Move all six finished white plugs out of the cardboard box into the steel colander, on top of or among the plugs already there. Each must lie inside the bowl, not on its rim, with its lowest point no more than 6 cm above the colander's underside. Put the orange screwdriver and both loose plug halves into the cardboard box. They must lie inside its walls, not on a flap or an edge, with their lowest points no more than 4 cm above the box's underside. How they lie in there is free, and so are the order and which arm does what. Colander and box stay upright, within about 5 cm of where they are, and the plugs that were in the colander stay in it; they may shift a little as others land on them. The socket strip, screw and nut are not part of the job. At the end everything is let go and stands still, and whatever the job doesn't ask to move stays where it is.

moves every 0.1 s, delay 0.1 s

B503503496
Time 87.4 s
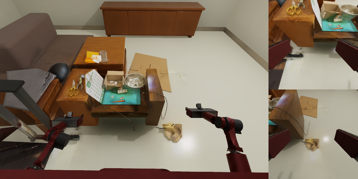C546 R609693383501567575600499499092e612656250 L397700372499565576600500502092e393658238 E500547

R496500501 L501504498 B507506489
R496500501 L501504498 B510508484
R498500500 L501502499 B513510482
L501502499 B513511479
R498500501 L501503499 B513511479
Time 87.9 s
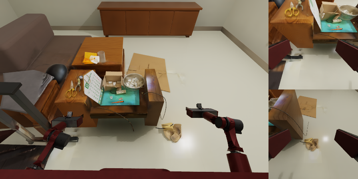C547 R607694384502567575600499498092e608656250 L396701376500565576600500500092e390659241 E500547

L501502499 B513512478
B513512478
B513512478
B513511478
B513511478
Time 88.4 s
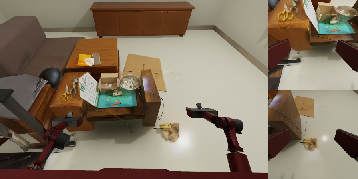C546 R605689386502567575600499498092e607652253 L394696378500565576600500500092e388654243 E500547

B513511478
B513511479
B514511479
B514511478
B514512478
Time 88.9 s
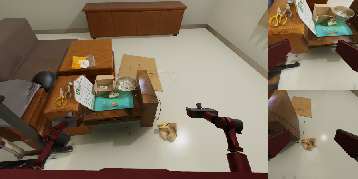C546 R611693388503567575600499497092e611655255 L400700383501565576600500499092e392657248 E500547

B513512478
B513512478
B513511478
B513511479
B513511479
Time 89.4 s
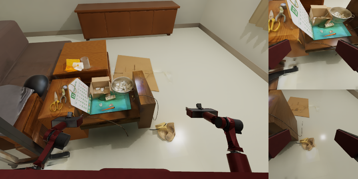C547 R606693384502567575600499498092e607655251 L395700377500565576600500500092e388657242 E500547

B513511479
B513512478
B513512478
B513512478
B513512478
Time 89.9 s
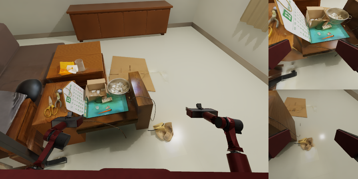C547 R609696385502567575600499498092e611658252 L398703377500565576600500500092e392660242 E500547

B513511478
B513511478
B513511478
B513511478
B513512478
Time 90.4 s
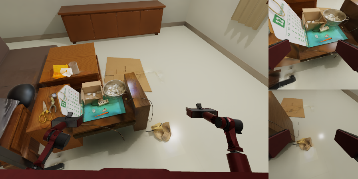C547 R604691380502567575600499498092e605654247 L393699372500565576600500500092e387656237 E500547

B513512478
B513512479
B513511479
B513511479
B513511478
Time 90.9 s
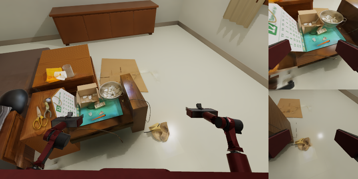C546 R608689381502567575600499498092e610652248 L397696372500565576600500501092e392654237 E500547

B513512478
B513512478
B513512478
B513511478
B513511478
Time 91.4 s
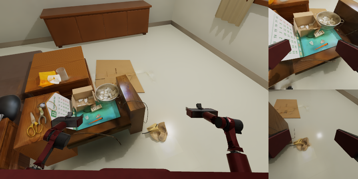C547 R607692383502567575600499498092e609655250 L396700375500565576600500500092e390657240 E500547

B512511478
B512512478
B512512479
B513512479
B513512478
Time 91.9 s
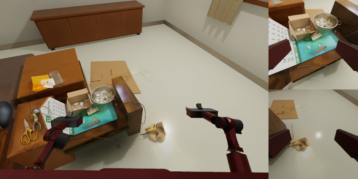C546 R608695384501567575600499499092e611657250 L397702373499565576600500501092e392659238 E500547

B513511478
B513511478
B513511478
B513512478
B513512478
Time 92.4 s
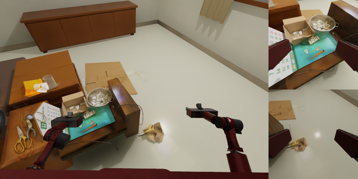C546 R609692384501567575600499500092e613655251 L398699372499565576600500502092e394657237 E500547

B513512479
B513512479
B512511479
B512511478
B512511478
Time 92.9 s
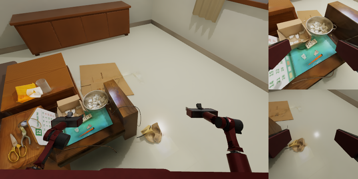C547 R614693384501567575600499499092e617655251 L403700375499565576600500501092e398658240 E500547

B513511478
B513512478
B513512478
B513512478
B513512478
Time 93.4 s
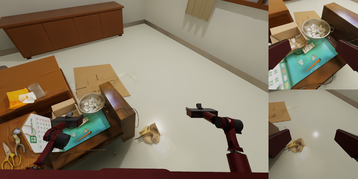C546 R608689390501567575600499499092e610652257 L397696381499565576600500501092e392654246 E500547

B512512478
B512511478
B512511478
B513511479
B513512479
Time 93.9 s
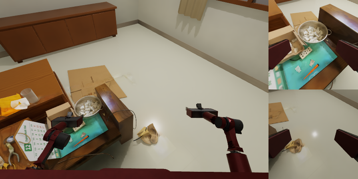C547 R604693386502567575600499498092e606655253 L393700378500565576600500501092e388658243 E500547

B513512479
B512512478
B512512478
B512511478
B513511478
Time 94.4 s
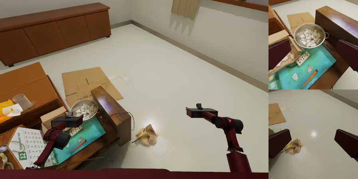C547 R607693383502567575600499498092e608655250 L396700375500565576600500500092e390658240 E500547

B513511478
B513512478
B513512478
B513511478
B512511479
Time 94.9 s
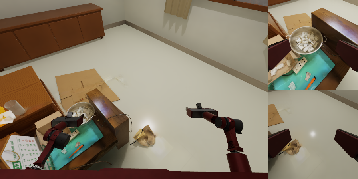C547 R607695388502567575600499498092e608658255 L395702380500565576600500500092e389660245 E500547

B512511479
B512511478
B509508484
B506506489
B503503494
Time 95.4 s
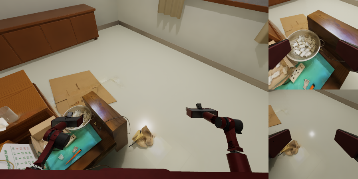C547 R609694380501567575600499499092e611657248 L398701371499565576600500501092e393659236 E500547

hold
hold
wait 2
L492506500497498500500e497500504
L470521498490493499500e489498515
L443534493483486497500e479495527
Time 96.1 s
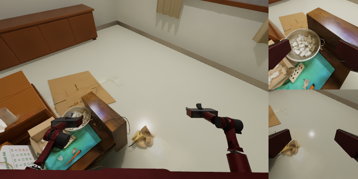C547 R608694381501567575600499499092e612657248 L392706369496570571600499506092e390658239 E500547

L422537486477479495500e472491536
L412533476474474492500e467486543
L414521470474471490500e465482544
L427507467476471489500e467479542
L444496468480474489500e471479535
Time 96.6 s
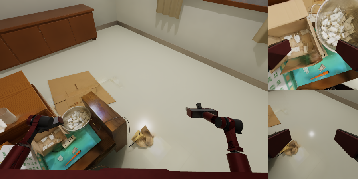C547 R608694381501567575600499499092e612657248 L349722355486596525585499553092e376651257 E500547

L462489475485480491500e477482528
L480491485491488494500e486488517
L493496496497496498500e495495506
hold
hold
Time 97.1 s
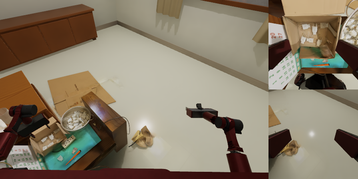C547 R608694381501567575600499499092e612657248 L338718348492599508572501569092e368645267 E500547

hold
hold
L500500500500500500460
L500500500500500500460
L500500500500500500477
L500500500500500500489
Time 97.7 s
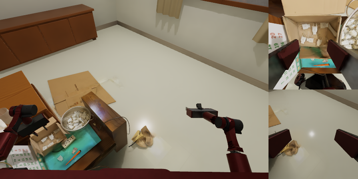C547 R608694381501567575600499499092e612657248 L338718348492599508572501569049e368645267 E500547

hold
hold
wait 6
L498504500501499500500e500501500
L495512503502498502500e503502499
L491522505503497505500e505503499
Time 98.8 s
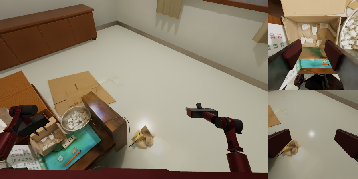C547 R608694381501567575600499499092e612657248 L338719349491599509572500569046e368646267 E500547

L489530506505496507500e508505497
L489536506506497508500e510506496
L491538506506499508500e511506496
L494539504507500508500e512506496
L498537504507501507500e512506495
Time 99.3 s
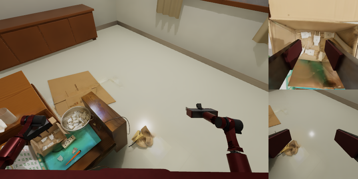C547 R608694381501567575600499499092e612657248 L332737352477595519568502573046e373648266 E500547

L503533503507503506500e510505496
L506526503506504504500e509505495
L507520501504504502500e507503497
L506513499502502501500e504502498
L503505500e502501499
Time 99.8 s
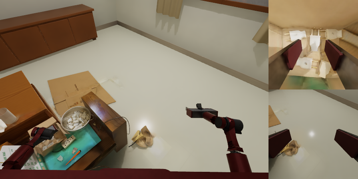C547 R608694381501567575600499499092e612657248 L334751354471591530571500570046e378650264 E500547

hold
hold
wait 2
L498506501
L496512502
L496512503
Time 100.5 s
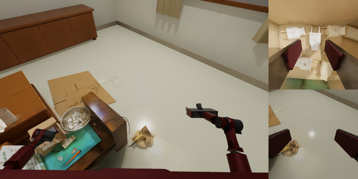C547 R608694381501567575600499499092e612657248 L334756353471591530572500570046e378650265 E500547

L498508503
L498505502
L498505502
L498505502
L499503502
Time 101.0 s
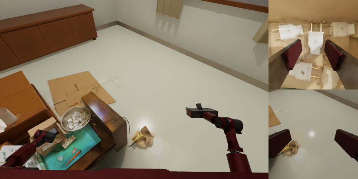C547 R608694381501567575600499499092e612657248 L333759354471591530572500570046e378648270 E500547

L499502502
hold
L500500500500500500460
L500500500500500500460
L500500500500500500475
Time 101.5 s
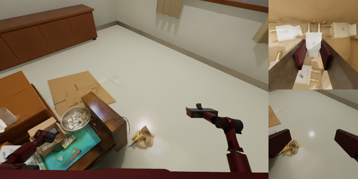C547 R608694381501567575600499499092e612657248 L333760354471591530572500570026e377647271 E500547

L500500500500500500475
L500501499500500500475
L503490498
L505479495
L512468494501498496490
L517461494501496493490
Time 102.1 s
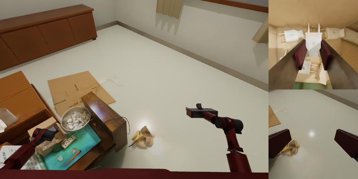C547 R608694381501567575600499499092e612657248 L335750354472591531571498570026e378650265 E500547

L523463503500495492490
L527467512500495492490
L530472519500495492490
L532473525501495492490
L532474526501495492490
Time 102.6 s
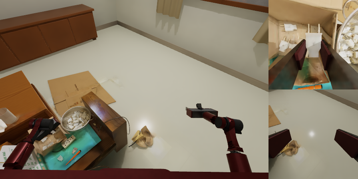C547 R608694381501567575600499499092e612657248 L349733360484594528563488577026e383651264 E500547

L532474527500495492490
L532474527500495492490
L531474527500495492490
L518485515500497496490
L504495505
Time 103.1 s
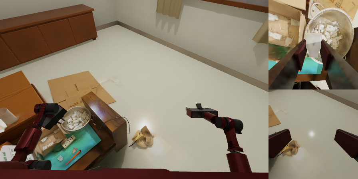C547 R609694381501567575600499499092e612657248 L365720373494596528554480581026e389648275 E500547

L500501499
L500500500
hold
L502506501497500501490
L503511502495501503490
L503513503495501503490
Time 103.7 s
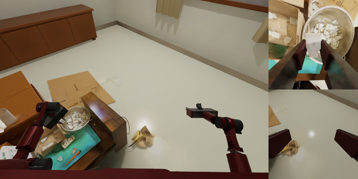C547 R608694381501567575600499499092e612657248 L365723371492597524554484583026e389647277 E500547

L503512505494500503490
L503512504494500503490
L503507503497500502490
L502507503497500502490
L503511503494501503490
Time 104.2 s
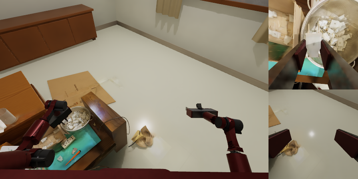C547 R608694381501567575600499499092e612657248 L366730373487598514555495584026e391641287 E500547

L503512503494501503490
L503512503495500503490
L504512504494500503490
L503507504496500502490
L502506504497500502490
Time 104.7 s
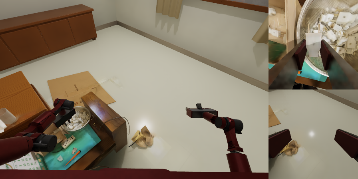C547 R608694381501567575600499499092e612658248 L368736375482598505555506583026e393631301 E500547

L503510504495501502490
L503511502494501502490
R500502500 L503507510496500503490
L503510506496500503490
R500498500 L502511504496501502490
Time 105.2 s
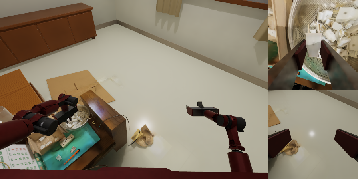C547 R605689387500567574600500500092e610657255 L369734381478597496555516582026e393617319 E500547

R500494500 L501508503496500501490
R500492499 L501507502496500501490
R500492499 L501508503497500501490
R500492499 L502508502497500501490
R501491499 L502507502498500501490
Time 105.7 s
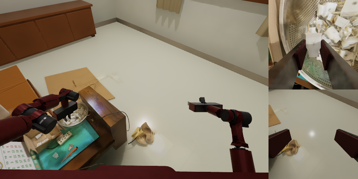C546 R604677382500567574600500500092e609655254 L368724377476596490555522581026e393611318 E500547

R501490499 L502507502498501501490
R500490499 L501506501498501501490
R500491499 L501506502498500501490
R500491499e501515513 L501504501
R500494500 L501505502498500501490
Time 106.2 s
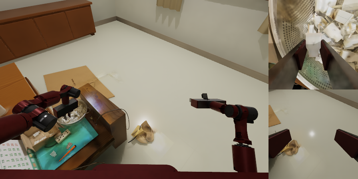C546 R607667385500567574600500500092e612654260 L370719380473595486554527580026e396608322 E500547

R500494500 L502503503e498512499
R500494500 L501504502499500501490e496514498
R500493499 L500503501
R500495499 L501505500499500501490
R500494499 L501503500
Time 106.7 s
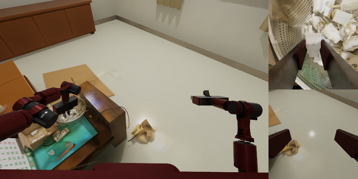C547 R606665386500567574600500499092e611657264 L371718384472595485555529579026e396610326 E500547

R500496500 L501503501499500500490
R500495500 L500503501498500500490
R500497500 L500504501
R500498500e500504505 L501504501499500501490
R500495500 L501502501
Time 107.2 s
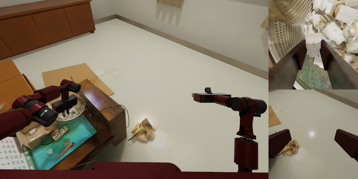C547 R606655385500567574600500500092e611651266 L371709382471594482554531578026e396603325 E500547

R500496500 L499503500
R500495499 L499502500
R500496500 L500502500500500500515
R500497500 L500501500500500500515
L500501500499500500507
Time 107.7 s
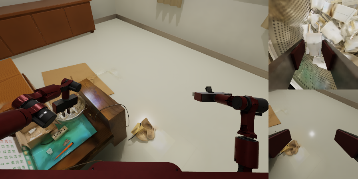C547 R606652385500567574600500500092e611650268 L371708382471594482554531578042e395603325 E500547

hold
hold
hold
hold
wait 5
L499500500e498501500
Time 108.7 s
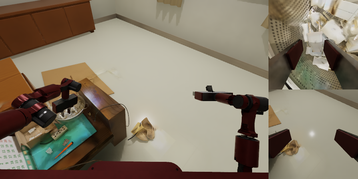C546 R602648382500567574600500500092e607648265 L367705379471594482554532578042e390600322 E500547

L499498501500501498500e494502499
L497494502499503496500e488503497
L494491503499505495500e482504496
L493488503498506493500e477505494
L492482503498508492500e472506493
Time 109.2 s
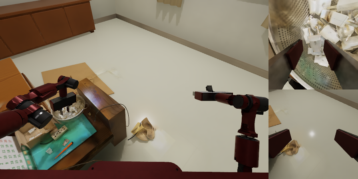C546 R602648382500567574600500500092e607648265 L365700381478596481562529573042e383601320 E500547

L489479502499510492500e468507489
L488474500499511491500e467503488
L487470497499513491500e467501487
L486466494500516491500e465502484
L483463489500517492500e464500483
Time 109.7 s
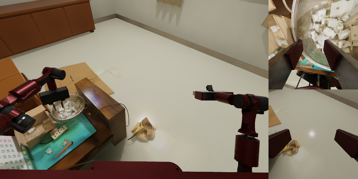C546 R602648382500567574600500500092e607647266 L359684380489598484583518553042e365603314 E500547

L484461487500518493500e465497483
L484460484500519494500e467496483
L484459480500520495500e468495482
L485461478499520496500e470494482
L487464477499519497500e474494483
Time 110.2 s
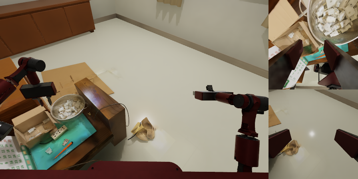C546 R601648382500567574600500500092e607647266 L352662371495599485598508519042e347602305 E500547

L488468476499518498500e477495483
L489473477499516499500e480495484
L491479481499513500500e484495487
L493484486500509500500e489496490
L496491491500505500500e494498494
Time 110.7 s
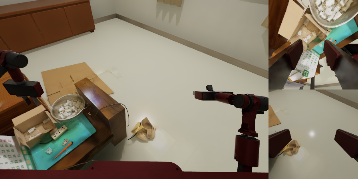C546 R602648382500567574600500500092e607647266 L347648360493599486599506491042e337600299 E500547

L498497497e499499498
hold
hold
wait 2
L500504499500501499500e500502499
L499513499500504498500e499505496
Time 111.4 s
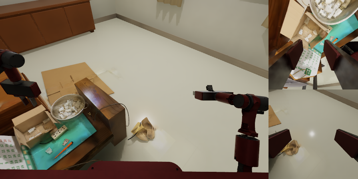C546 R602648382500567574600500500092e607647266 L346648359493599486599506489042e336600297 E500547

L498524497499508496500e498508492
L497534495499511495500e497511489
L496543493499513494500e496513486
L495549490499515493500e495515483
L493552487500516493500e494515480
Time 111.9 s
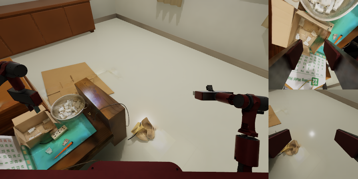C546 R602648382500567574600500500092e607647266 L345667357500599485594495466041e334606291 E500547

L491554484501516493500e494515479
L489554481501516494500e495515478
L487551481501515495500e495513480
L487547480501514495500e495512481
L488541480501513496500e496510482
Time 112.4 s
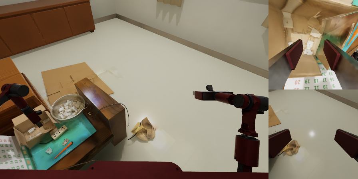C546 R602648382500567574600500500092e607647266 L339695348507599487578486438041e331612281 E500547

L489533483502511497500e496508484
L491524487502508498500e497506488
L494514491500504500500e498503493
L498505496e500501498
hold
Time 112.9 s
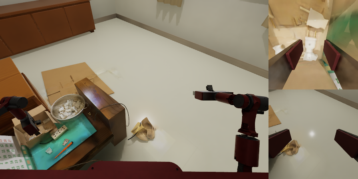C546 R602648382500567574600500500092e607647266 L335705342508599487569486429041e330615275 E500547

hold
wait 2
L501507500500500499512
L501513500501500499512
L501514499
L501510499
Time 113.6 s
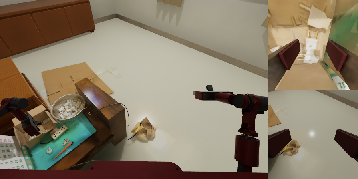C546 R602648382500567574600500500092e607647266 L334708342508599488569486429053e330616275 E500547

L501507499
L501507499
L501505500
L501504500
L500503500
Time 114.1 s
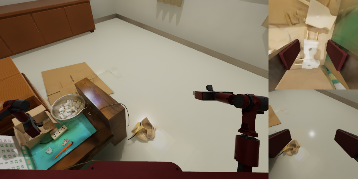C546 R602648382500567574600500500092e607647266 L335712342508599488569486429053e332618275 E500547

hold
L500501500500500500460
L500501500500500500460
L501500500500500500471
L500500500500500500472
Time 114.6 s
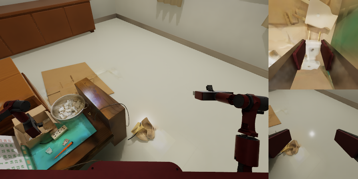C546 R602648382500567574600500500092e607647266 L335712342508599488569486429029e332617275 E500547

L499501500500500500472
L499490501
L499478502
L502467506502495502490
L505458510504490503490
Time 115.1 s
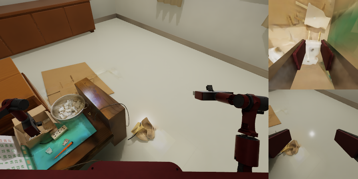C546 R602648382500567574600500500092e607647266 L336704343508599489571487431029e330616275 E500547

L512461516505489503490
L519467523505489503490
L525471527505489503490
L528474528505489503490
L530475528506490502490
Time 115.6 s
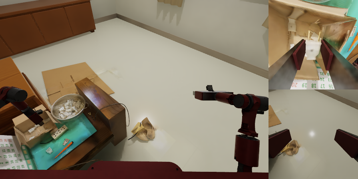C546 R602648382500567574600500500092e607647266 L346686354503600500586498448029e331615278 E500547

L529474529506490502490
L530474529506489502490
L529474529506489501490
L529475529506490501490
L530474529506489501490
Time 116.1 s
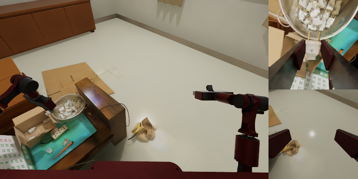C546 R602648382500567574600500500092e607647266 L362672370499599512595505468029e339616287 E500547

L518485517503494501490
L505497505
hold
hold
hold
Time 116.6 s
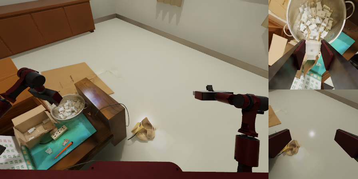C546 R602648382500567574600500500092e607647266 L367667375497599515596507473029e346616293 E500547

L501505503e502502501
L506519511500499498490e509505504
L513536520500499497490e519508509
L519548524501499498490e527510512
L522556524e532510514
L522557521e534509514
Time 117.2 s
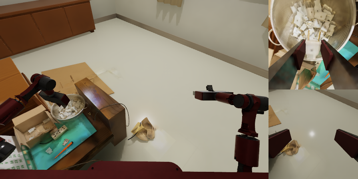C546 R602648382500567574600500500092e607647266 L372685383500599515597504475029e353619296 E500547

L520550516e531506513
L516540509500501500490e525505510
L512523505e516503505
L504508502e506501502
L501501501
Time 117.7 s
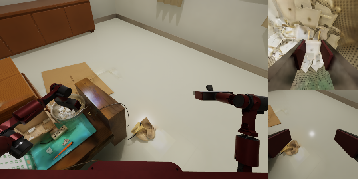C546 R602648382500567574600500500092e607647266 L381706389500599515596504474029e366622301 E500547

hold
hold
hold
L500500500500500500514
L500500500500500500512
L500501500500500500506
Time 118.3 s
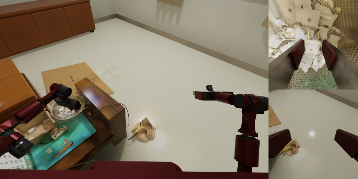C546 R602648382500567574600500500092e607647266 L381706389500599515596504474043e366622301 E500547

hold
hold
hold
L499489499
L499479497
L486473483500492498500
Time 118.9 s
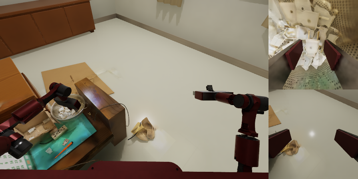C546 R602648382500567574600500500092e607647266 L381701388500599515596504473042e362622299 E500547

L474469470499485496500
L469471466499483496500
L466473464498482496500
L468472465498483496500
L467473465498482496500
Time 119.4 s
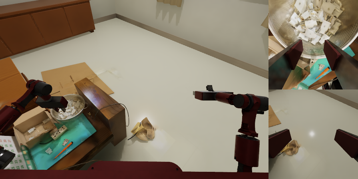C546 R602648382500567574600500500092e607647266 L365684372504599514600496505042e348624286 E500547

L468472464498482496500
L468471465498483496500
L468472466498482496500
L468472466498482496500
L482485479499490498500
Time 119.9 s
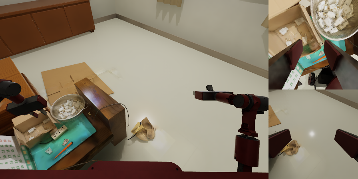C546 R602648382500567574600500500092e607647266 L349669355507599512593489536042e339624274 E500547

L495498495
hold
hold
hold
L500511501e502503498
L500539504500500499500e507511493
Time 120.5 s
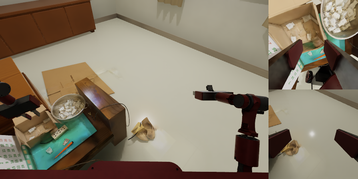C546 R602648382500567574600500500092e607647266 L346667352507599512590489541042e337625270 E500547

L498569502e513518487
L497584495e516521482
L496580489499501500500e515519483
L497554489e510513488
L499522494e504505494
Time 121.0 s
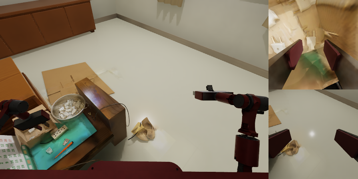C546 R602648382500567574600500500092e607647266 L344703350508599511591488540042e342632264 E500547

L500504499
hold
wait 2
L500506501501500501500
L499512501
L498514501
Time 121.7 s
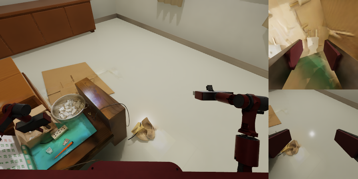C546 R602648382500567574600500500092e607647266 L344708350507599512591489540042e344634263 E500547

L500510501
L501507501
L500507501
L500505501
L500503500
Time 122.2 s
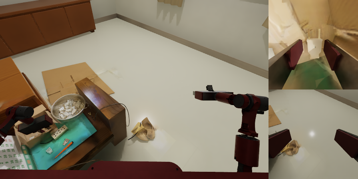C546 R602648382500567574600500500092e607647266 L344712350507599512591489540042e345635263 E500547

L500502500
L500502500
L500501500500501500460
L500501500500501500460
L500500500500500500474
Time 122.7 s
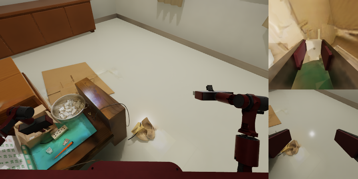C546 R602648382500567574600500500092e607647266 L344713350507599512591489539028e345634263 E500547

L501500500500500500474
L500501500500500500474
L499490499
L499478498
L498466498500507504490
L498456499500515507490
L505456507500517507490
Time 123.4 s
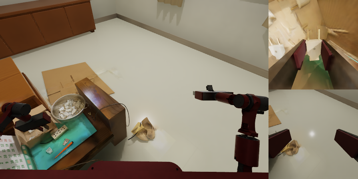C546 R602648382500567574600500500092e607647266 L344702349505599511594492532028e342632264 E500547

L512459514500517507490
L518465523500517507490
L524471529500517508490
L526473531500517508490
L526473532499517507490
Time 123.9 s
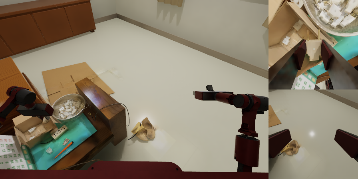C546 R602648382500567574600500500092e607647266 L354681361493599511600508497028e340624277 E500547

L515484519499510504490
L504495506
hold
hold
hold
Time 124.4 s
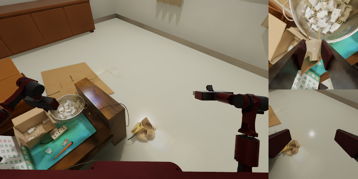C546 R602648382500567574600500500092e607647266 L358676366491599512599511488028e344621286 E500547

L501504502e502501501
L505512509499501499490e507501507
L509522516498503498490e514501513
L513530521498504497490e519501518
L516535523498504497490e523499522
L517534524498505499490e526497524
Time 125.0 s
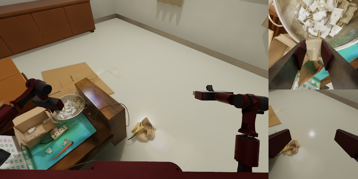C546 R602648382500567574600500500092e607647266 L363690374494599508598507482028e350621292 E500547

L517533520497505499490e527496524
L513528516498505499490e523495521
L510520512499504500490e518496516
L507511508e512497511
L503504503e505499505
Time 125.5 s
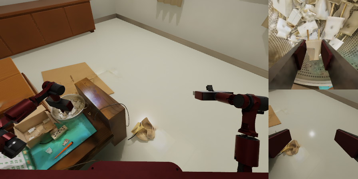C546 R602648382500567574600500500092e607647266 L369702382495600505596506474027e360619300 E500547

hold
hold
hold
hold
L500501500500501500514
L500501500499501500514
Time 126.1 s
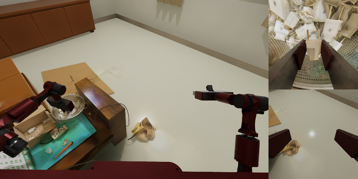C546 R602648382500567574600500500092e607647266 L370703382495600506596506473034e361619301 E500547

L500500500499500500506
hold
hold
hold
hold
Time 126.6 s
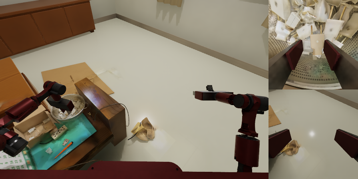C546 R602648382500567574600500500092e607647266 L369703382495600505596506473041e360619301 E500547

L500490499
L499479498
L486474490502507504470
L473472480504514508470
L468474476504515510491
L464476475504514510500
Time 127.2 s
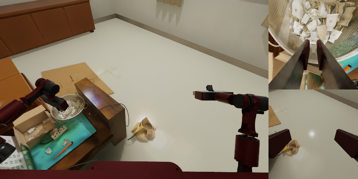C546 R602648382500567574600500500092e607647266 L361688376487598512590516459013e348618293 E500547

L466476474503515510500
L465476474502515511500
L465475475502515511500
L465476475502514511500
L478486485501507507500
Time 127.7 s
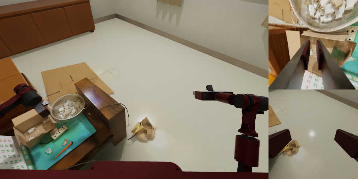C546 R602648382500567574600500500092e607647266 L343674363473594523569535437012e330613279 E500547

L494498495
hold
hold
hold
L497510502e501503498
L490534503e504509494
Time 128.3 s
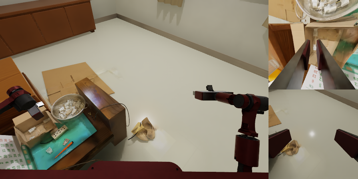C546 R602648382500567574600500500092e607647266 L341675362471593523568537437012e327612275 E500547

L482558501500500499500e506516488
L476570495e508519485
L477565490e507518485
L484543491e505512490
L494518495e502505495
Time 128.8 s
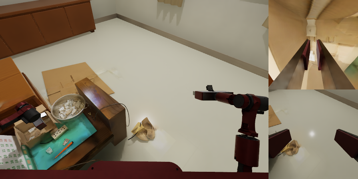C546 R602648382500567574600500500092e607647266 L330706360472593523568536436012e329619270 E500547

L499504499
hold
hold
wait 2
L496504503501502501500
L493507505502503502500
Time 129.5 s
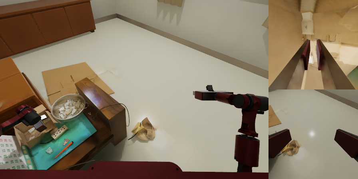C546 R602648382500567574600500500092e607647266 L330706360472593523568536436012e330620269 E500547

L494510504
L496513503
L498510502
L499507502
L499506502
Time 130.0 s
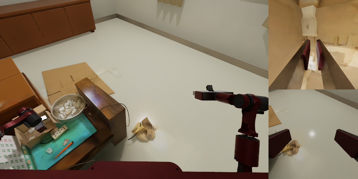C546 R602648382500567574600500500092e607647266 L327712362471592525566538435012e331621270 E500547

L499505501
L500504501
L500502501
L500501500
L500501500500500500488
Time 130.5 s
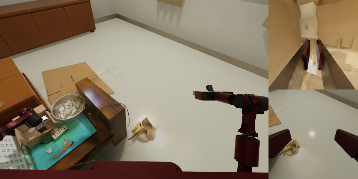C546 R602648382500567574600500500092e607647266 L327713363471592525566538435012e332622270 E500547

L500501500500500500488
hold
hold
hold
L502490497
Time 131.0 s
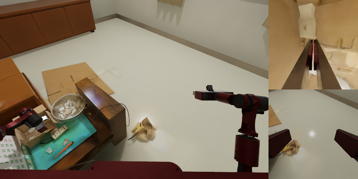C546 R602648382500567574600500500092e607647266 L327713363471592525566538435002e331620270 E500547

L505480494
L509467490498507500499
L509455487496514500499
L509452487496516499499
L511451489496516499499
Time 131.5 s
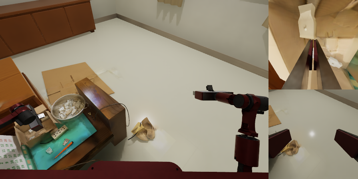C546 R602648382500567574600500500092e607647266 L332696359476593526556536425002e324613268 E500547

L514452497497516499499
L518454505497516499499
L521458517497516499499
L523462526498515499499
L526463530499515499499
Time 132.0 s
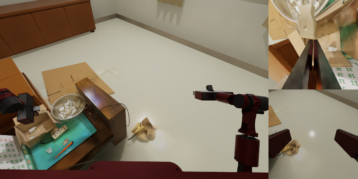C546 R602648382500567574600500500092e607647266 L341673360485595526530529409002e316599272 E500547

L527464531498516499499
L515479518499509499499
L504493505
hold
hold
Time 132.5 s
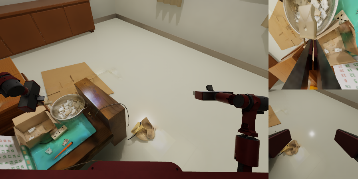C546 R602648382500567574600500500092e607647266 L350661370491596526515527405002e320596282 E500547

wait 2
L501504503e502503502
L503512511e508508506
L506522521501500499499e515513512
L510530528e522518517
L514537532e528520522
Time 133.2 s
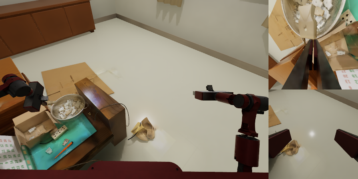C546 R601648382500567574600500500092e607647266 L351671377491596526515527405002e327600287 E500547

L518542534501502499499e534521525
L522542534501503500499e537520525
L524542531500503501499e541517526
L525539527500504502499e541514524
L526533522500505502499e539511522
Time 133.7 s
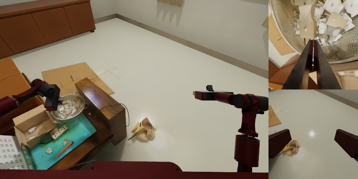C546 R602648382500567574600500500092e607647266 L361691392491596527511528405002e343609298 E500547

L522527517500504502499e533507518
L518520512500503502499e526505514
L511510507500503501499e516503508
L506503503e506501503
hold
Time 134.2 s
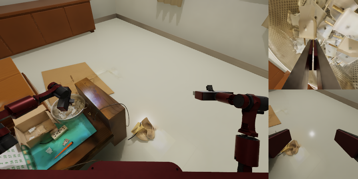C546 R602648382500567574600500500092e607647266 L371702399491596528504528404002e357612305 E500547

hold
hold
hold
L500500500500500500514
L500500500500500500513
hold
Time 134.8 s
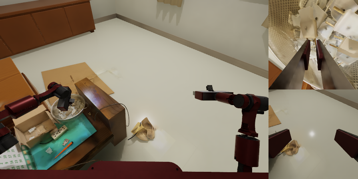C546 R602648382500567574600500500092e607647266 L370702399491596528504528404013e357612305 E500547

hold
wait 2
L500490498
L500479495
L489474483497506504500
L480472472493514507500
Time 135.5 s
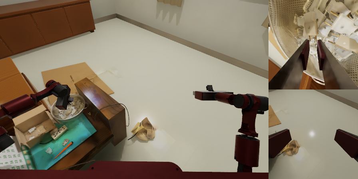C546 R602648382500567574600500500092e607647266 L369693397490596527499527404015e351609303 E500547

L474472468492515508500
L473474468492515507500
L472474467492516506500
L473474467492515506500
L473474467491515506500e475485485
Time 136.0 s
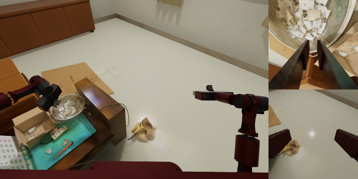C546 R602648382500567574600500500092e607647266 L355680379483597516467510406015e334600297 E500547

L472474467491515506500e477486485
L474475467491515505500
L473475467491515505500
L484485481495508503500
L494497496
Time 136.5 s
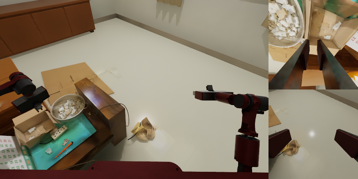C546 R601648382500567574600500500092e607647266 L343668364477597507445493417015e324591290 E500547

hold
hold
hold
L499505498499502500500e501502500
L494518494496506501500e502505500
L488533489492511503500e504509500
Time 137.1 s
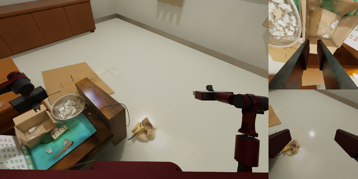C546 R602648382500567574600500500092e607647266 L342669363477597506442491419015e323591290 E500547

L484545483489516503500e506513500
L480552477487518503500e506515498
L478554473486519503500e506515498
L476551471487519503500e506515497
L477543473488517503500e505514497
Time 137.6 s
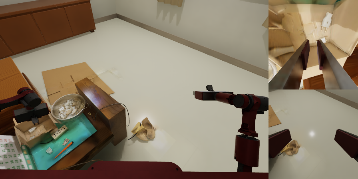C546 R602648382500567574600500500092e607647266 L331694352470595493421471446015e326597289 E500547

L482533478490513502500e505511498
L489520486494508501500e503507498
L497507495498503500500e501503499
hold
hold
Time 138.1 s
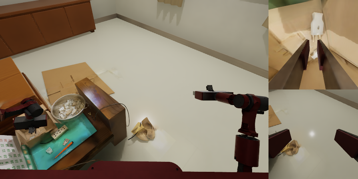C546 R602648382500567574600500500092e607647266 L325706344466593487414463465015e328602288 E500547

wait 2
L498506499
L496512499500499501500
L495513499e508519493
L497511499e507521490
L498509498
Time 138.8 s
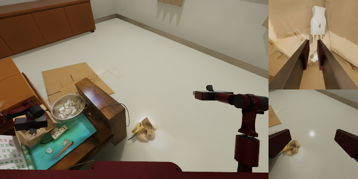C546 R602648382500567574600500500092e607647266 L323711344465593487414463464015e329606287 E500547

L499508498
L499505499
L499504499e504510494
L499503500e504511494
L501502499
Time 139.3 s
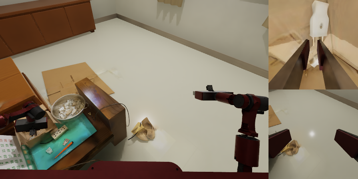C546 R602648382500567574600500500092e607647266 L322713344465593486414463464015e331610285 E500547

L500501500500499500486
L500501500500499500486
hold
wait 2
L504490502
L507479503
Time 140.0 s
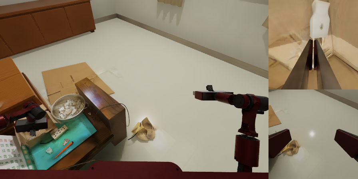C546 R602648382500567574600500500092e607647266 L323713343466593486415463464002e331610285 E500547

L514469512504501496499
L519461522507502493499
L524463531508502492499
L525469536508502492499
L526471538508503492499
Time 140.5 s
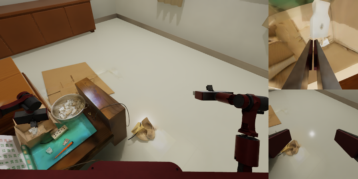C546 R602648382500567574600500500092e607647266 L334694355476597497410476463002e327604286 E500547

L526471539509503492499
L526471539509502492499
L526471538508502492499
L527470539508502492499
L527470539508502492499
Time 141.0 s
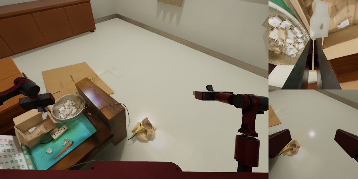C546 R602648382500567574600500500092e607647266 L348678376492599513406497465002e329600291 E500547

L515483522505502495499
L504496505
hold
hold
hold
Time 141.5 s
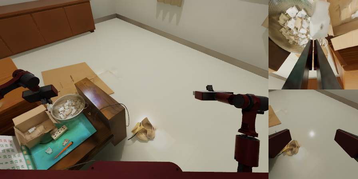C546 R602648382500567574600500500092e607647266 L353673382497598518406503466002e333600295 E500547

L501506504e504503502
L504521512501498498499e513509507
L507537518501497497499e522515512
L509547520500497497499e530518516
L511548517500497498499e532518516
L512541512e528515512
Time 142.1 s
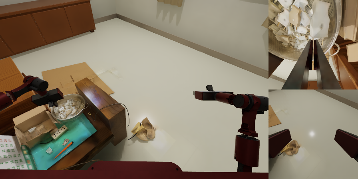C546 R602648382500567574600500500092e607647266 L355691389499598518408506462002e341605299 E500547

L510526507e518509507
L505510502e507504503
L502502501
L501500500
hold
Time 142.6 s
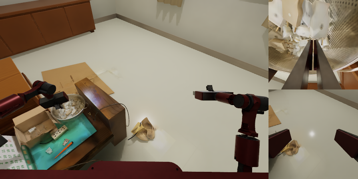C546 R602648382500567574600500500092e607647266 L358700391500598518408507462002e348609302 E500547

hold
hold
hold
L499500500500500500514
L500500500500500500513
hold
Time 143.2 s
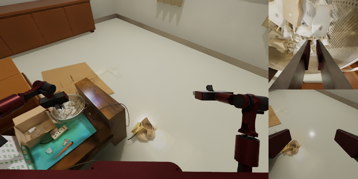C546 R602648382500567574600500500092e607647266 L358700391500598518408507462015e348609302 E500547

hold
hold
hold
L499490498500499499500
L499479497
L488475486497494504540
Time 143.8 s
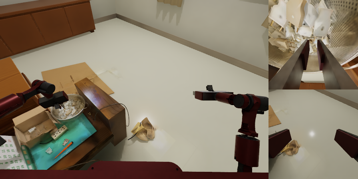C546 R602648382500567574600500500092e607647266 L358696391500598518408508461015e346607301 E500547

L479474476493489508540
L475476472491489510521
L475477472491489510505
L475477472492488511500
L476477473493488511500
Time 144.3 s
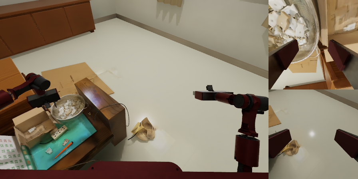C546 R602648382500567574600500500092e607647266 L346682376481598501420485442060e339602300 E500547

L476477472494489511500
L475476472494489512500
L485487485496494507500
L496497497
hold
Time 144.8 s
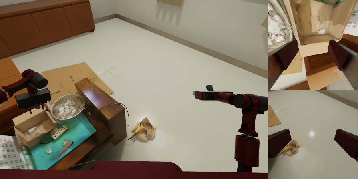C546 R602648382500567574600500500092e607647266 L336673366467594490432469433060e337600299 E500547

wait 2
L489520492499497502500e501507496
L465561473497491507500e505523489
L446586454494489512500e508533483
L455568456494493511500e507527486
L482528480498498505500e503512493
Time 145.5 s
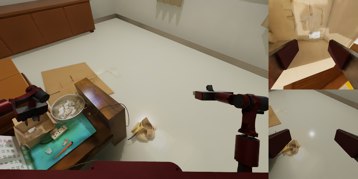C546 R602648382500567574600500500092e607647266 L320698354457588481445458428060e338607296 E500547

L497505496
hold
hold
hold
L498503498500499500460
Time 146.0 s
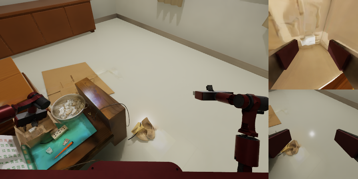C546 R602648382500567574600500500092e607647266 L318702351455587480446456428060e339610294 E500547

L496505496500498500460
L493506494500499500465
L491507493500500500476
L494505495
L494506495
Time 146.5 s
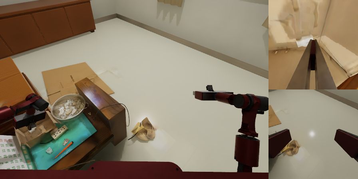C546 R602648382500567574600500500092e607647266 L315705349456587480447456427000e338610292 E500547

L492508493
L492507493
L493509495
L494511497
L496509498
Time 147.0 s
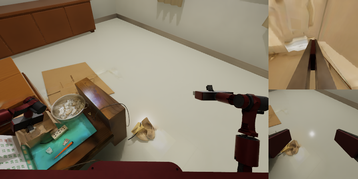C546 R602648382500567574600500500092e607647266 L310709346455587479448456427000e337611291 E500547

L498506499
L504503502502500498500
L509501504503500496500
L510500505504500495500
L512501506504500495500
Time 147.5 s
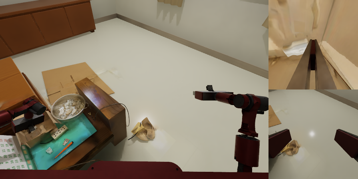C546 R602648382500567574600500500092e607647266 L314711348460590483445462426000e336612289 E500547

L509501505503500496500
L509501505503501496500
L511501506504501495500
L512501506504500495500
L511501505504500496500
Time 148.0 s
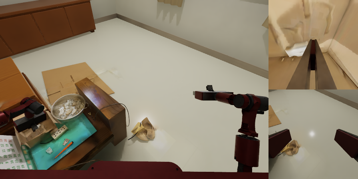C546 R602648382500567574600500500092e607647266 L320711351468594490442472424000e334611286 E500547

L508501504503500497500
L506490502
L506478501
L503485503501501497540
L501497504502501494540
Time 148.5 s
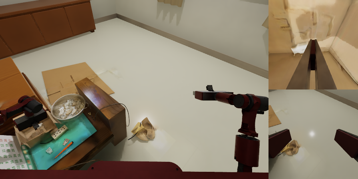C546 R602648382500567574600500500092e607647266 L324706352473596493440477424021e331610284 E500547

L501500503503501494540
L501499503503501495540
L501500503502500496525
L501500503502500496505
L500500502501501497500
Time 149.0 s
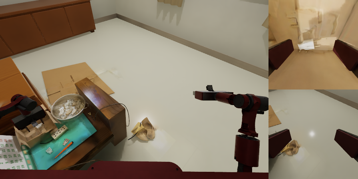C546 R602648382500567574600500500092e607647266 L324705354481598498437486423081e328609282 E500547

L500500501501501497500
L501499502502501497500
L501499502502501497500
L501500502502500496500
L501500502502500496500
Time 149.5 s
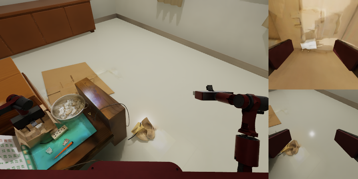C546 R602648382500567574600500500092e607647266 L325705356488599501436493424082e326608280 E500547

L501500502502501497500
L500500502502501497500
L500500502501501496500
L501500503501500496500
L501500502
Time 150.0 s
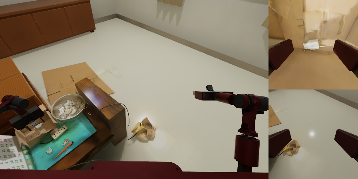C546 R602648382500567574600500500092e607647266 L325705356495600504434500424082e325607279 E500547

hold
hold
hold
L497505502503502503500
L495510504505504506500
L494512504505504506500
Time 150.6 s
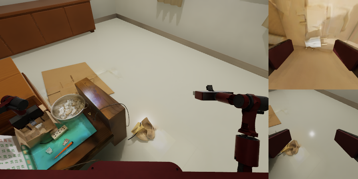C546 R602648382500567574600500500092e607647266 L324706358491599509433501426082e325608278 E500547

L496513502503502503500
L498514500
L500510500
L501506501
L500506500
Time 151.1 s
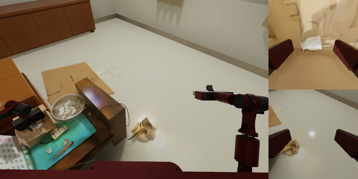C546 R602648382500567574600500500092e607647266 L322711359489599512432501427082e326611277 E500547

L500505500
L500504500
L500503500
hold
L500501500499500500460
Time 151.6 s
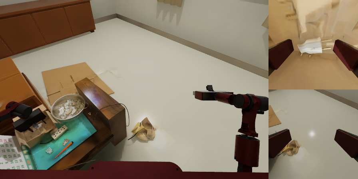C546 R602648382500567574600500500092e607647266 L322713359489599512432501427082e327612277 E500547

L500501501500500500460
L501500501500501500460
L500501499499500500460
L499500500500500500460
L501489500
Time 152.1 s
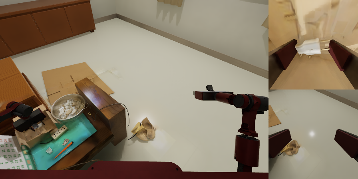C546 R602648382500567574600500500092e607647266 L322714359489599511431500427061e327611277 E500547

L503479499
L507466501500492498490
L513455503501484497490
L521457507501483496490
L528461514501483496490
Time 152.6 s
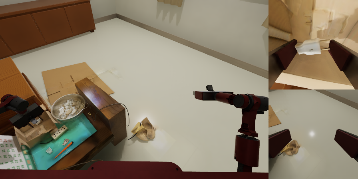C546 R602648382500567574600500500092e607647266 L329695359491599510446504416061e324607277 E500547

L531464516501482496490
L535466518501483496490
L536467518501483496490
L536467519501483496490
L520481511500491498490
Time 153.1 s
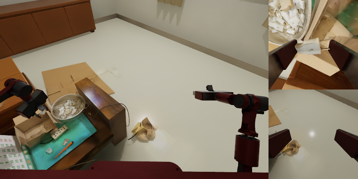C546 R602648382500567574600500500092e607647266 L347677368495599509479508403061e328606285 E500547

L506494504
hold
hold
hold
L504505504500499499490e504503503
L514517512500496499490e516509511
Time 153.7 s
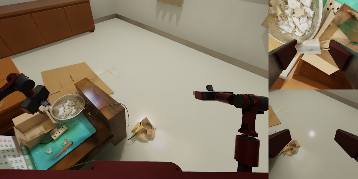C546 R602648382500567574600500500092e607647266 L349676370496599509481508402061e334607290 E500547

L529530522500492498490e531516521
L543539528500491497490e544519528
L552543529499491498490e553518531
L559539527499492499490e558514532
L556531522500494500490e554508527
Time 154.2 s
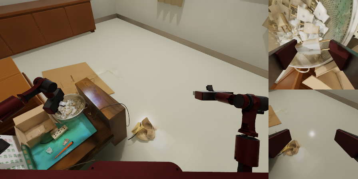C546 R602648382500567574600500500092e607647266 L371696383497600507498507400061e352614300 E500547

L548523516500496500490e545504521
L531514509e529501513
L513504504e512500506
L503500501
hold
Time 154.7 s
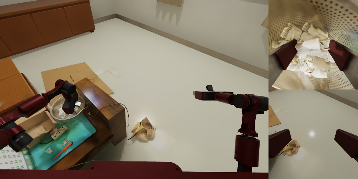C546 R602648382500567574600500500092e607647266 L385703387497600507501507400061e367616307 E500547

hold
hold
L500500500500499500514
L500500500500499500513
L500500500500500500507
hold
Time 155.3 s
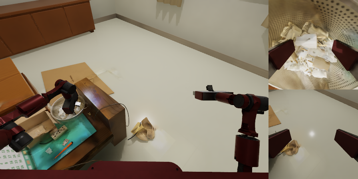C546 R602648382500567574600500500092e607647266 L385703387497600507502507400076e367616307 E500547

hold
hold
L500490499
L500479497499499501500
L500473481499491500460
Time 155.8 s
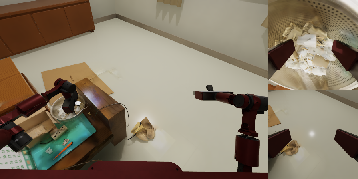C546 R602648382500567574600500500092e607647266 L385700387497600507502507400075e366616306 E500547

L501471466500484498460
L501473459499483498477
L500475457499483499488
L500474457499483499495
L499475456499482499500
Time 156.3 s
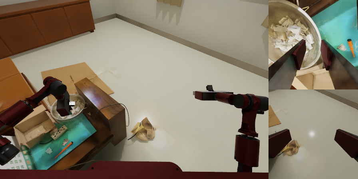C546 R602648382500567574600500500092e607647266 L386682366498600505535505407028e355622294 E500547

L500476457499482499500
L502475458499483498500
L501475457498483499500
L501474457499483499500
L501486476500490499500
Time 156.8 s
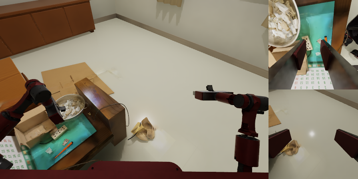C546 R602648382500567574600500500092e607647266 L386667343499600503566503425028e351628284 E500547

L500498494
hold
hold
hold
L501514496500499500500e500506492
L503546485499494499500e502519471
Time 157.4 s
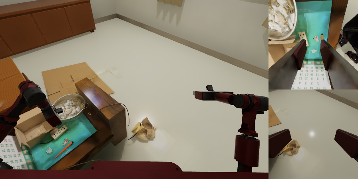C546 R602648382500567574600500500092e607647266 L385668341499600503568503426028e351632276 E500547

L503577470499490498500e505530447
L502591455499490499500e506531433
L500582451499492501500e505524436
L499553463499495501500e504513457
L499521483e501505482
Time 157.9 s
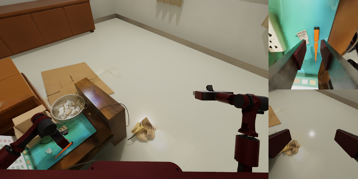C546 R601648382500567574600500500092e607647266 L386705323500600501578501437028e353643254 E500547

L500504497
hold
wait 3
L499506501
L499512502
L500514502
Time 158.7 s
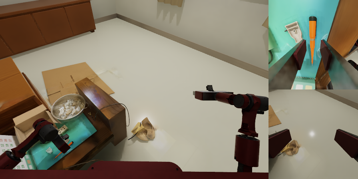C546 R602648382500567574600500500092e607647266 L386710322500600501579501438028e353644250 E500547

L500509501
L500506500
L500506500
L500505500
L500504500
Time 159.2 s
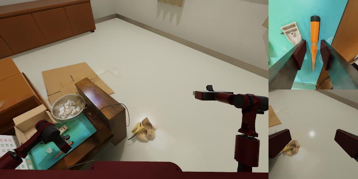C546 R602648382500567574600500500092e607647266 L386714323500600501579501438028e354644250 E500547

L500502500
L500502500
L501503496499502500473
L500500499499501500473
L501501499499500500488
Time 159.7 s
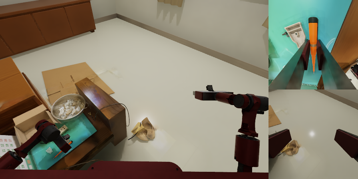C546 R602648382500567574600500500092e607647266 L385714323499600502579502438013e354644250 E500547

L501501499500500500488
L501501499500500500488
L500490499
L500479499
L489467507502502501490
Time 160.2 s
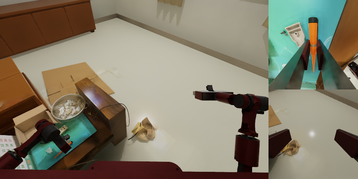C546 R602648382500567574600500500092e607647266 L386712322499600501578501438013e353643251 E500547

L478458513503504503490
L468462519504505504490
L462469523504505504490
L459470524504504504490
L458470524504504504490
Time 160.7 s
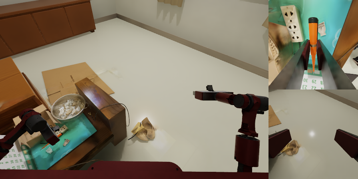C546 R602648382500567574600500500092e607647266 L369691332494600507573510432013e342635257 E500547

L460470524503504504490
L460470525503504504490
L459470525504504504490
L459470524504504504490
L460470523503504504490
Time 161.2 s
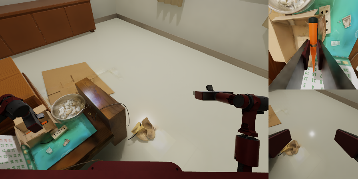C546 R602648382500567574600500500092e607647266 L348675345487598515566519427013e331623263 E500547

L460470524503504504490
L477482514502502503490
L494495503
hold
hold
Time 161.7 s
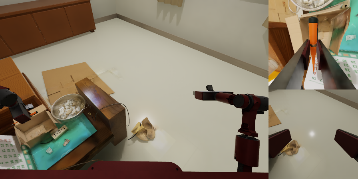C546 R602648382500567574600500500092e607647266 L337666352483597518563525426013e326616267 E500547

hold
L499510504501500499490e502504499
L496535511501499499490e508511498
L493563516501499499490e515519498
L490581514502499500490e520523497
L490585506501500501490e521524495
L490573498500502502490e519520496
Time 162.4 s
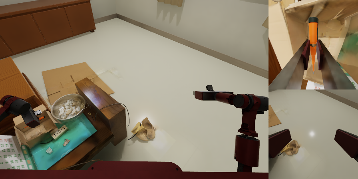C546 R602648382500567574600500500092e607647266 L333695358484597521564526428013e332623266 E500547

L495547496e513513497
L499519497e505505499
L501504499
L500500500
hold
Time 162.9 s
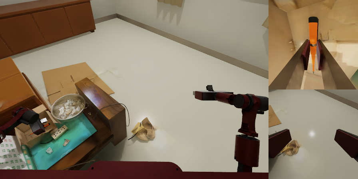C546 R602648382500567574600500500092e607647266 L332712357483596520562526426013e337629264 E500547

hold
L500500500500501500515
L500501500500500500515
hold
hold
hold
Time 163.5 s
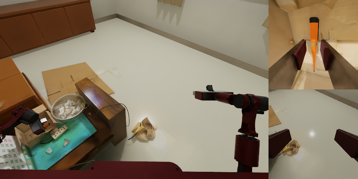C546 R602648382500567574600500500092e607647266 L331712357483596521562527426028e336628264 E500547

hold
L502489499
L503479497500501500500
L504465493498509501516
L506454491495516501516
L512455484494517501500
L514460476494516501500
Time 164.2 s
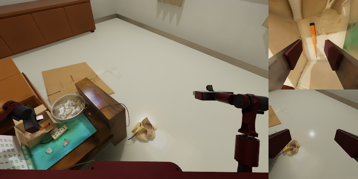C546 R602648382500567574600500500092e607647266 L336692353486597518547523415044e328621262 E500547

L520466471495517500500
L523471467495518500500
L522473465495518500500
L524473465496518500500
L524473465496517500500
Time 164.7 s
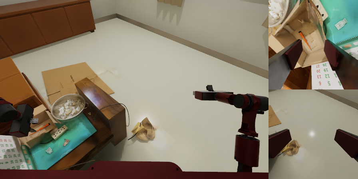C546 R602648382500567574600500500092e607647266 L348675335491599514515515402044e319611257 E500547

L524473465495517500500
L513486480497510500500
L503497496
hold
hold
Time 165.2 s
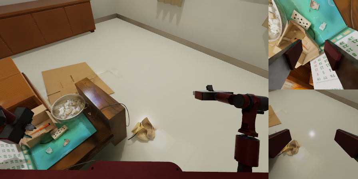C546 R602648382500567574600500500092e607647266 L354668326493599510500510401044e315606255 E500547

hold
L501506500499502500500e501502499
L503520499498508499500e502505499
L506537497497514498500e504509497
L508551493495519498500e506512496
L509558489495522498500e507514497
L508559486496522498500e508514495
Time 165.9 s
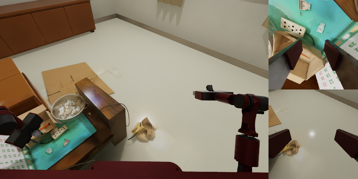C546 R602648382500567574600500500092e607647266 L356686324497600506475505403044e316610254 E500547

L507554484496521498500e507513495
L505542485497517499500e506510497
L503525490498510499500e504506498
L501510496499503500500e502503499
L501502500
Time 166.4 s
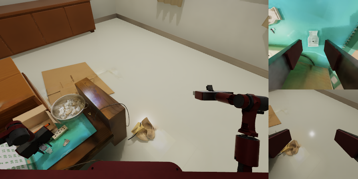C546 R602648382500567574600500500092e607647266 L359708318500600501447501415044e319615252 E500547

hold
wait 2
L499506500
L498512501500499499500
L499514501501498499500
L500509501
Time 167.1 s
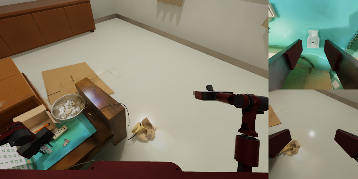C546 R602648382500567574600500500092e607647266 L359712318501600501448501415044e320616252 E500547

L500506500
L500506500
L500505500
L500504500
L500503500
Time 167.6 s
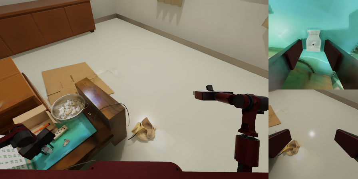C546 R602648382500567574600500500092e607647266 L358715318501600502449502414044e321618251 E500547

hold
L501501501500500500460
L500500501500500500460
L500500500500500500475
L500501500500500500475
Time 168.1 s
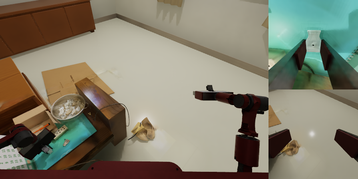C546 R602648382500567574600500500092e607647266 L358715318501600502449502414026e321617251 E500547

L500500500500500500475
L500489500
L500478500
L499465502501500499490
L498456503503501498490
L492456511503501498490
L485459518503500499490
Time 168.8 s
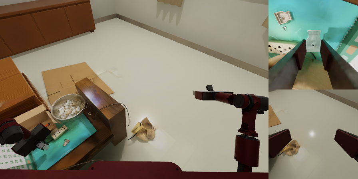C546 R602648382500567574600500500092e607647266 L358697319504600504448505415026e315609252 E500547

L480465526504500499490
L477471532504500498490
L477473533503500498490
L477473534503500498490
L477473535504500498490
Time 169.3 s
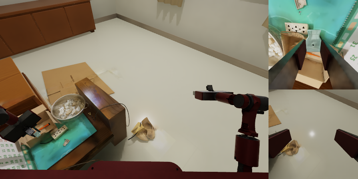C546 R602648382500567574600500500092e607647266 L346680336507599510448512416026e310598257 E500547

L477473535504500498490
L487484520
L498496505
hold
hold
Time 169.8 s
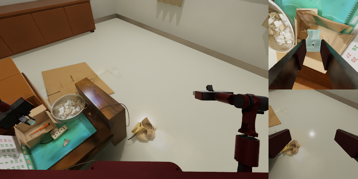C546 R602648382500567574600500500092e607647266 L340673346508599514448517416026e311596261 E500547

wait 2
L499508502e502505501
L497530508500499499490e509518504
L496555512e518532507
L499571510e524540509
L503574505500500501490e527540509
L505564500499501501490e525533508
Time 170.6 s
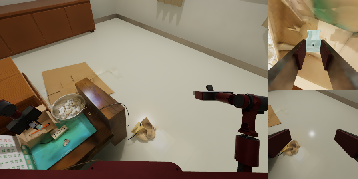C546 R602648382500567574600500500092e607647266 L338698349508599514449516416026e317606264 E500547

L506542499499502500490e518522506
L504516500e508509503
L501502501
hold
hold
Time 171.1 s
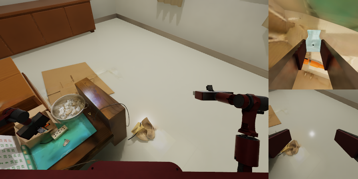C546 R602648382500567574600500500092e607647266 L341713349509599512447515417026e324615266 E500547

hold
L500500500500500500516
L500500500500500500516
L500500500500500500507
hold
hold
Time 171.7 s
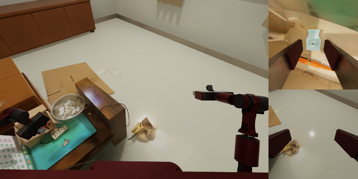C546 R602648382500567574600500500092e607647266 L341713349509599512447515417043e324614266 E500547

hold
L499490499
L499479498
L499465496498498501515
L500455494497495502515
L509455492497495502500
L518459490496495502500
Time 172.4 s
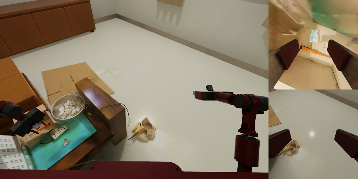C546 R602648382500567574600500500092e607647266 L342694346506599510452511413057e319608265 E500547

L527465487496495502500
L534471486497495502500
L538473486497495502500
L537474486497495502500
L538474486497495502500
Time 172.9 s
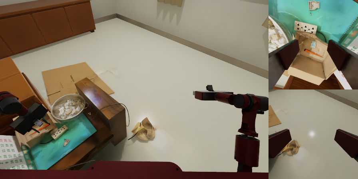C546 R602648382500567574600500500092e607647266 L360677338501600503462503408057e319606269 E500547

L538474487497495502500
L522485493
L506497499
hold
hold
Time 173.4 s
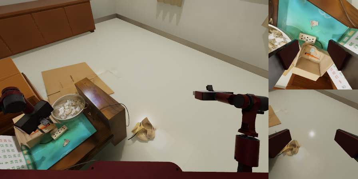C546 R602648382500567574600500500092e607647266 L370670335500600501465501406057e325611272 E500547

hold
L507525500500499499500e507513496
L523578496500498499500e524541488
L537614483e539558479
L535594476e534547479
L517540486e515520490
L503507497
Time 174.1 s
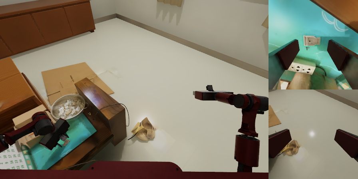C546 R602648382500567574600500500092e607647266 L382708329500600500467500406057e335626267 E500547

hold
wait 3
L499502504501501500500
L498504507
L498509504
L500513501
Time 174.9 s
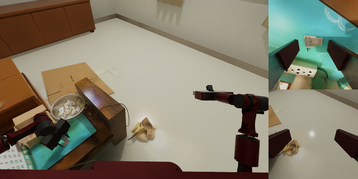C546 R602648382500567574600500500092e607647266 L381710331500600501466501406057e336627267 E500547

L500509500
L500506500
L501506500
L501505500
L500504500
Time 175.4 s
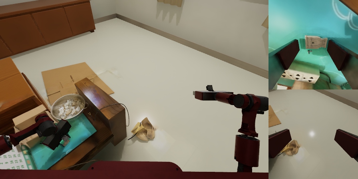C546 R602648382500567574600500500092e607647266 L381714332500600502467502406057e337628267 E500547

L500503500
hold
L500501500500501500460
L500500500500501500460
L500500499500500500460
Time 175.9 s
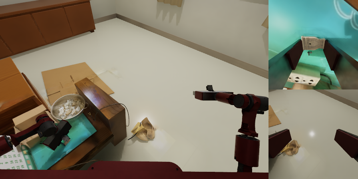C546 R602648382500567574600500500092e607647266 L381714331500600502466502406041e337628267 E500547

L500501499500500501461
L500501500500500501461
L500489500
L499478500
L489465505500501499490
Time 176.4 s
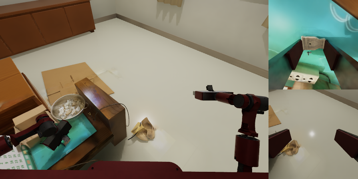C546 R602648382500567574600500500092e607647266 L382711330500600501466501406041e335626267 E500547

L479456509501502499490
L468459513502502499490
L462465514502502499490
L458465516502501499490
L459466516502502499490
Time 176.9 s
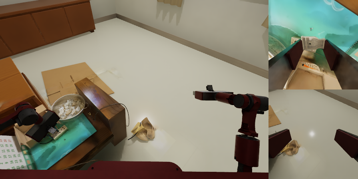C546 R602648382500567574600500500092e607647266 L368692336503600503462504407041e324614268 E500547

L459466515
L460465515502501499490
L477480509
L493495502
hold
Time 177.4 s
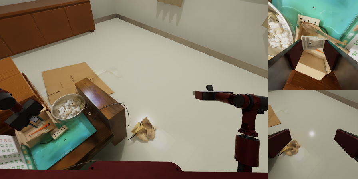C546 R602648382500567574600500500092e607647266 L350676344504600507461508408041e315601268 E500547

hold
hold
L498508502e503504502
L492527508e507511503
L486548511500500499490e513519504
L482561510e516524503
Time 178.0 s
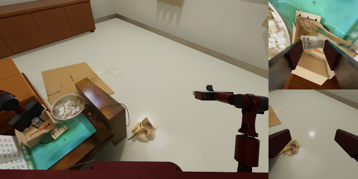C546 R602648382500567574600500500092e607647266 L347687347505600507460508409041e318605268 E500547

L480565504499501500490e518525503
L484555499e516521503
L489536497e510513501
L497514499e504506501
L499502500
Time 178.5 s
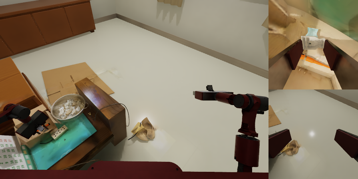C546 R602648382500567574600500500092e607647266 L340711347505600506460507409041e324613269 E500547

hold
hold
hold
L500501500500501501516
L500500500500501501516
L500500500500500500509
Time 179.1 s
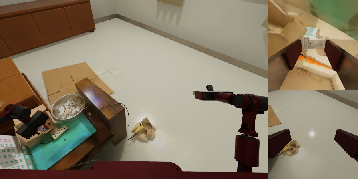C546 R602648382500567574600500500092e607647266 L339711347504600506459507409052e325613269 E500547

hold
hold
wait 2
L500489499
L499478499
L498468499
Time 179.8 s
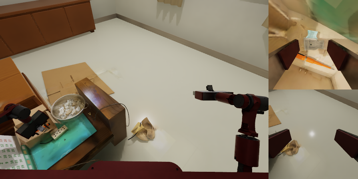C546 R602648382500567574600500500092e607647266 L340707347505600505458507409056e323611269 E500547

L498462499
L498460499
L497459499
L497458499
L498459499
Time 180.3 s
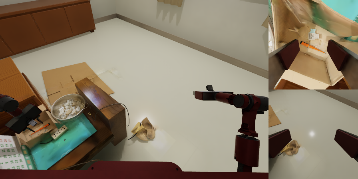C546 R602648382500567574600500500092e607647266 L339685346505600505458507409056e316602267 E500547

L498477500
L499495500
hold
hold
hold
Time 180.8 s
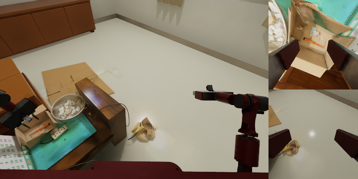C546 R602648382500567574600500500092e607647266 L339678347504600506459507409056e314597267 E500547

hold
hold
hold
hold
hold
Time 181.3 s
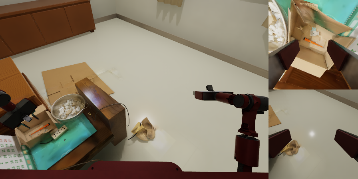C546 R602648382500567574600500500092e607647266 L339678347504600506459507409056e314597267 E500547

hold
hold
hold
hold
hold
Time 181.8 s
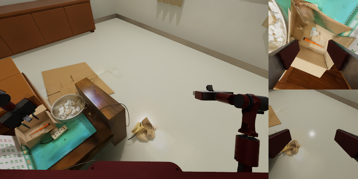C546 R602648382500567574600500500092e607647266 L339678346504600506459507409056e314597267 E500547

done
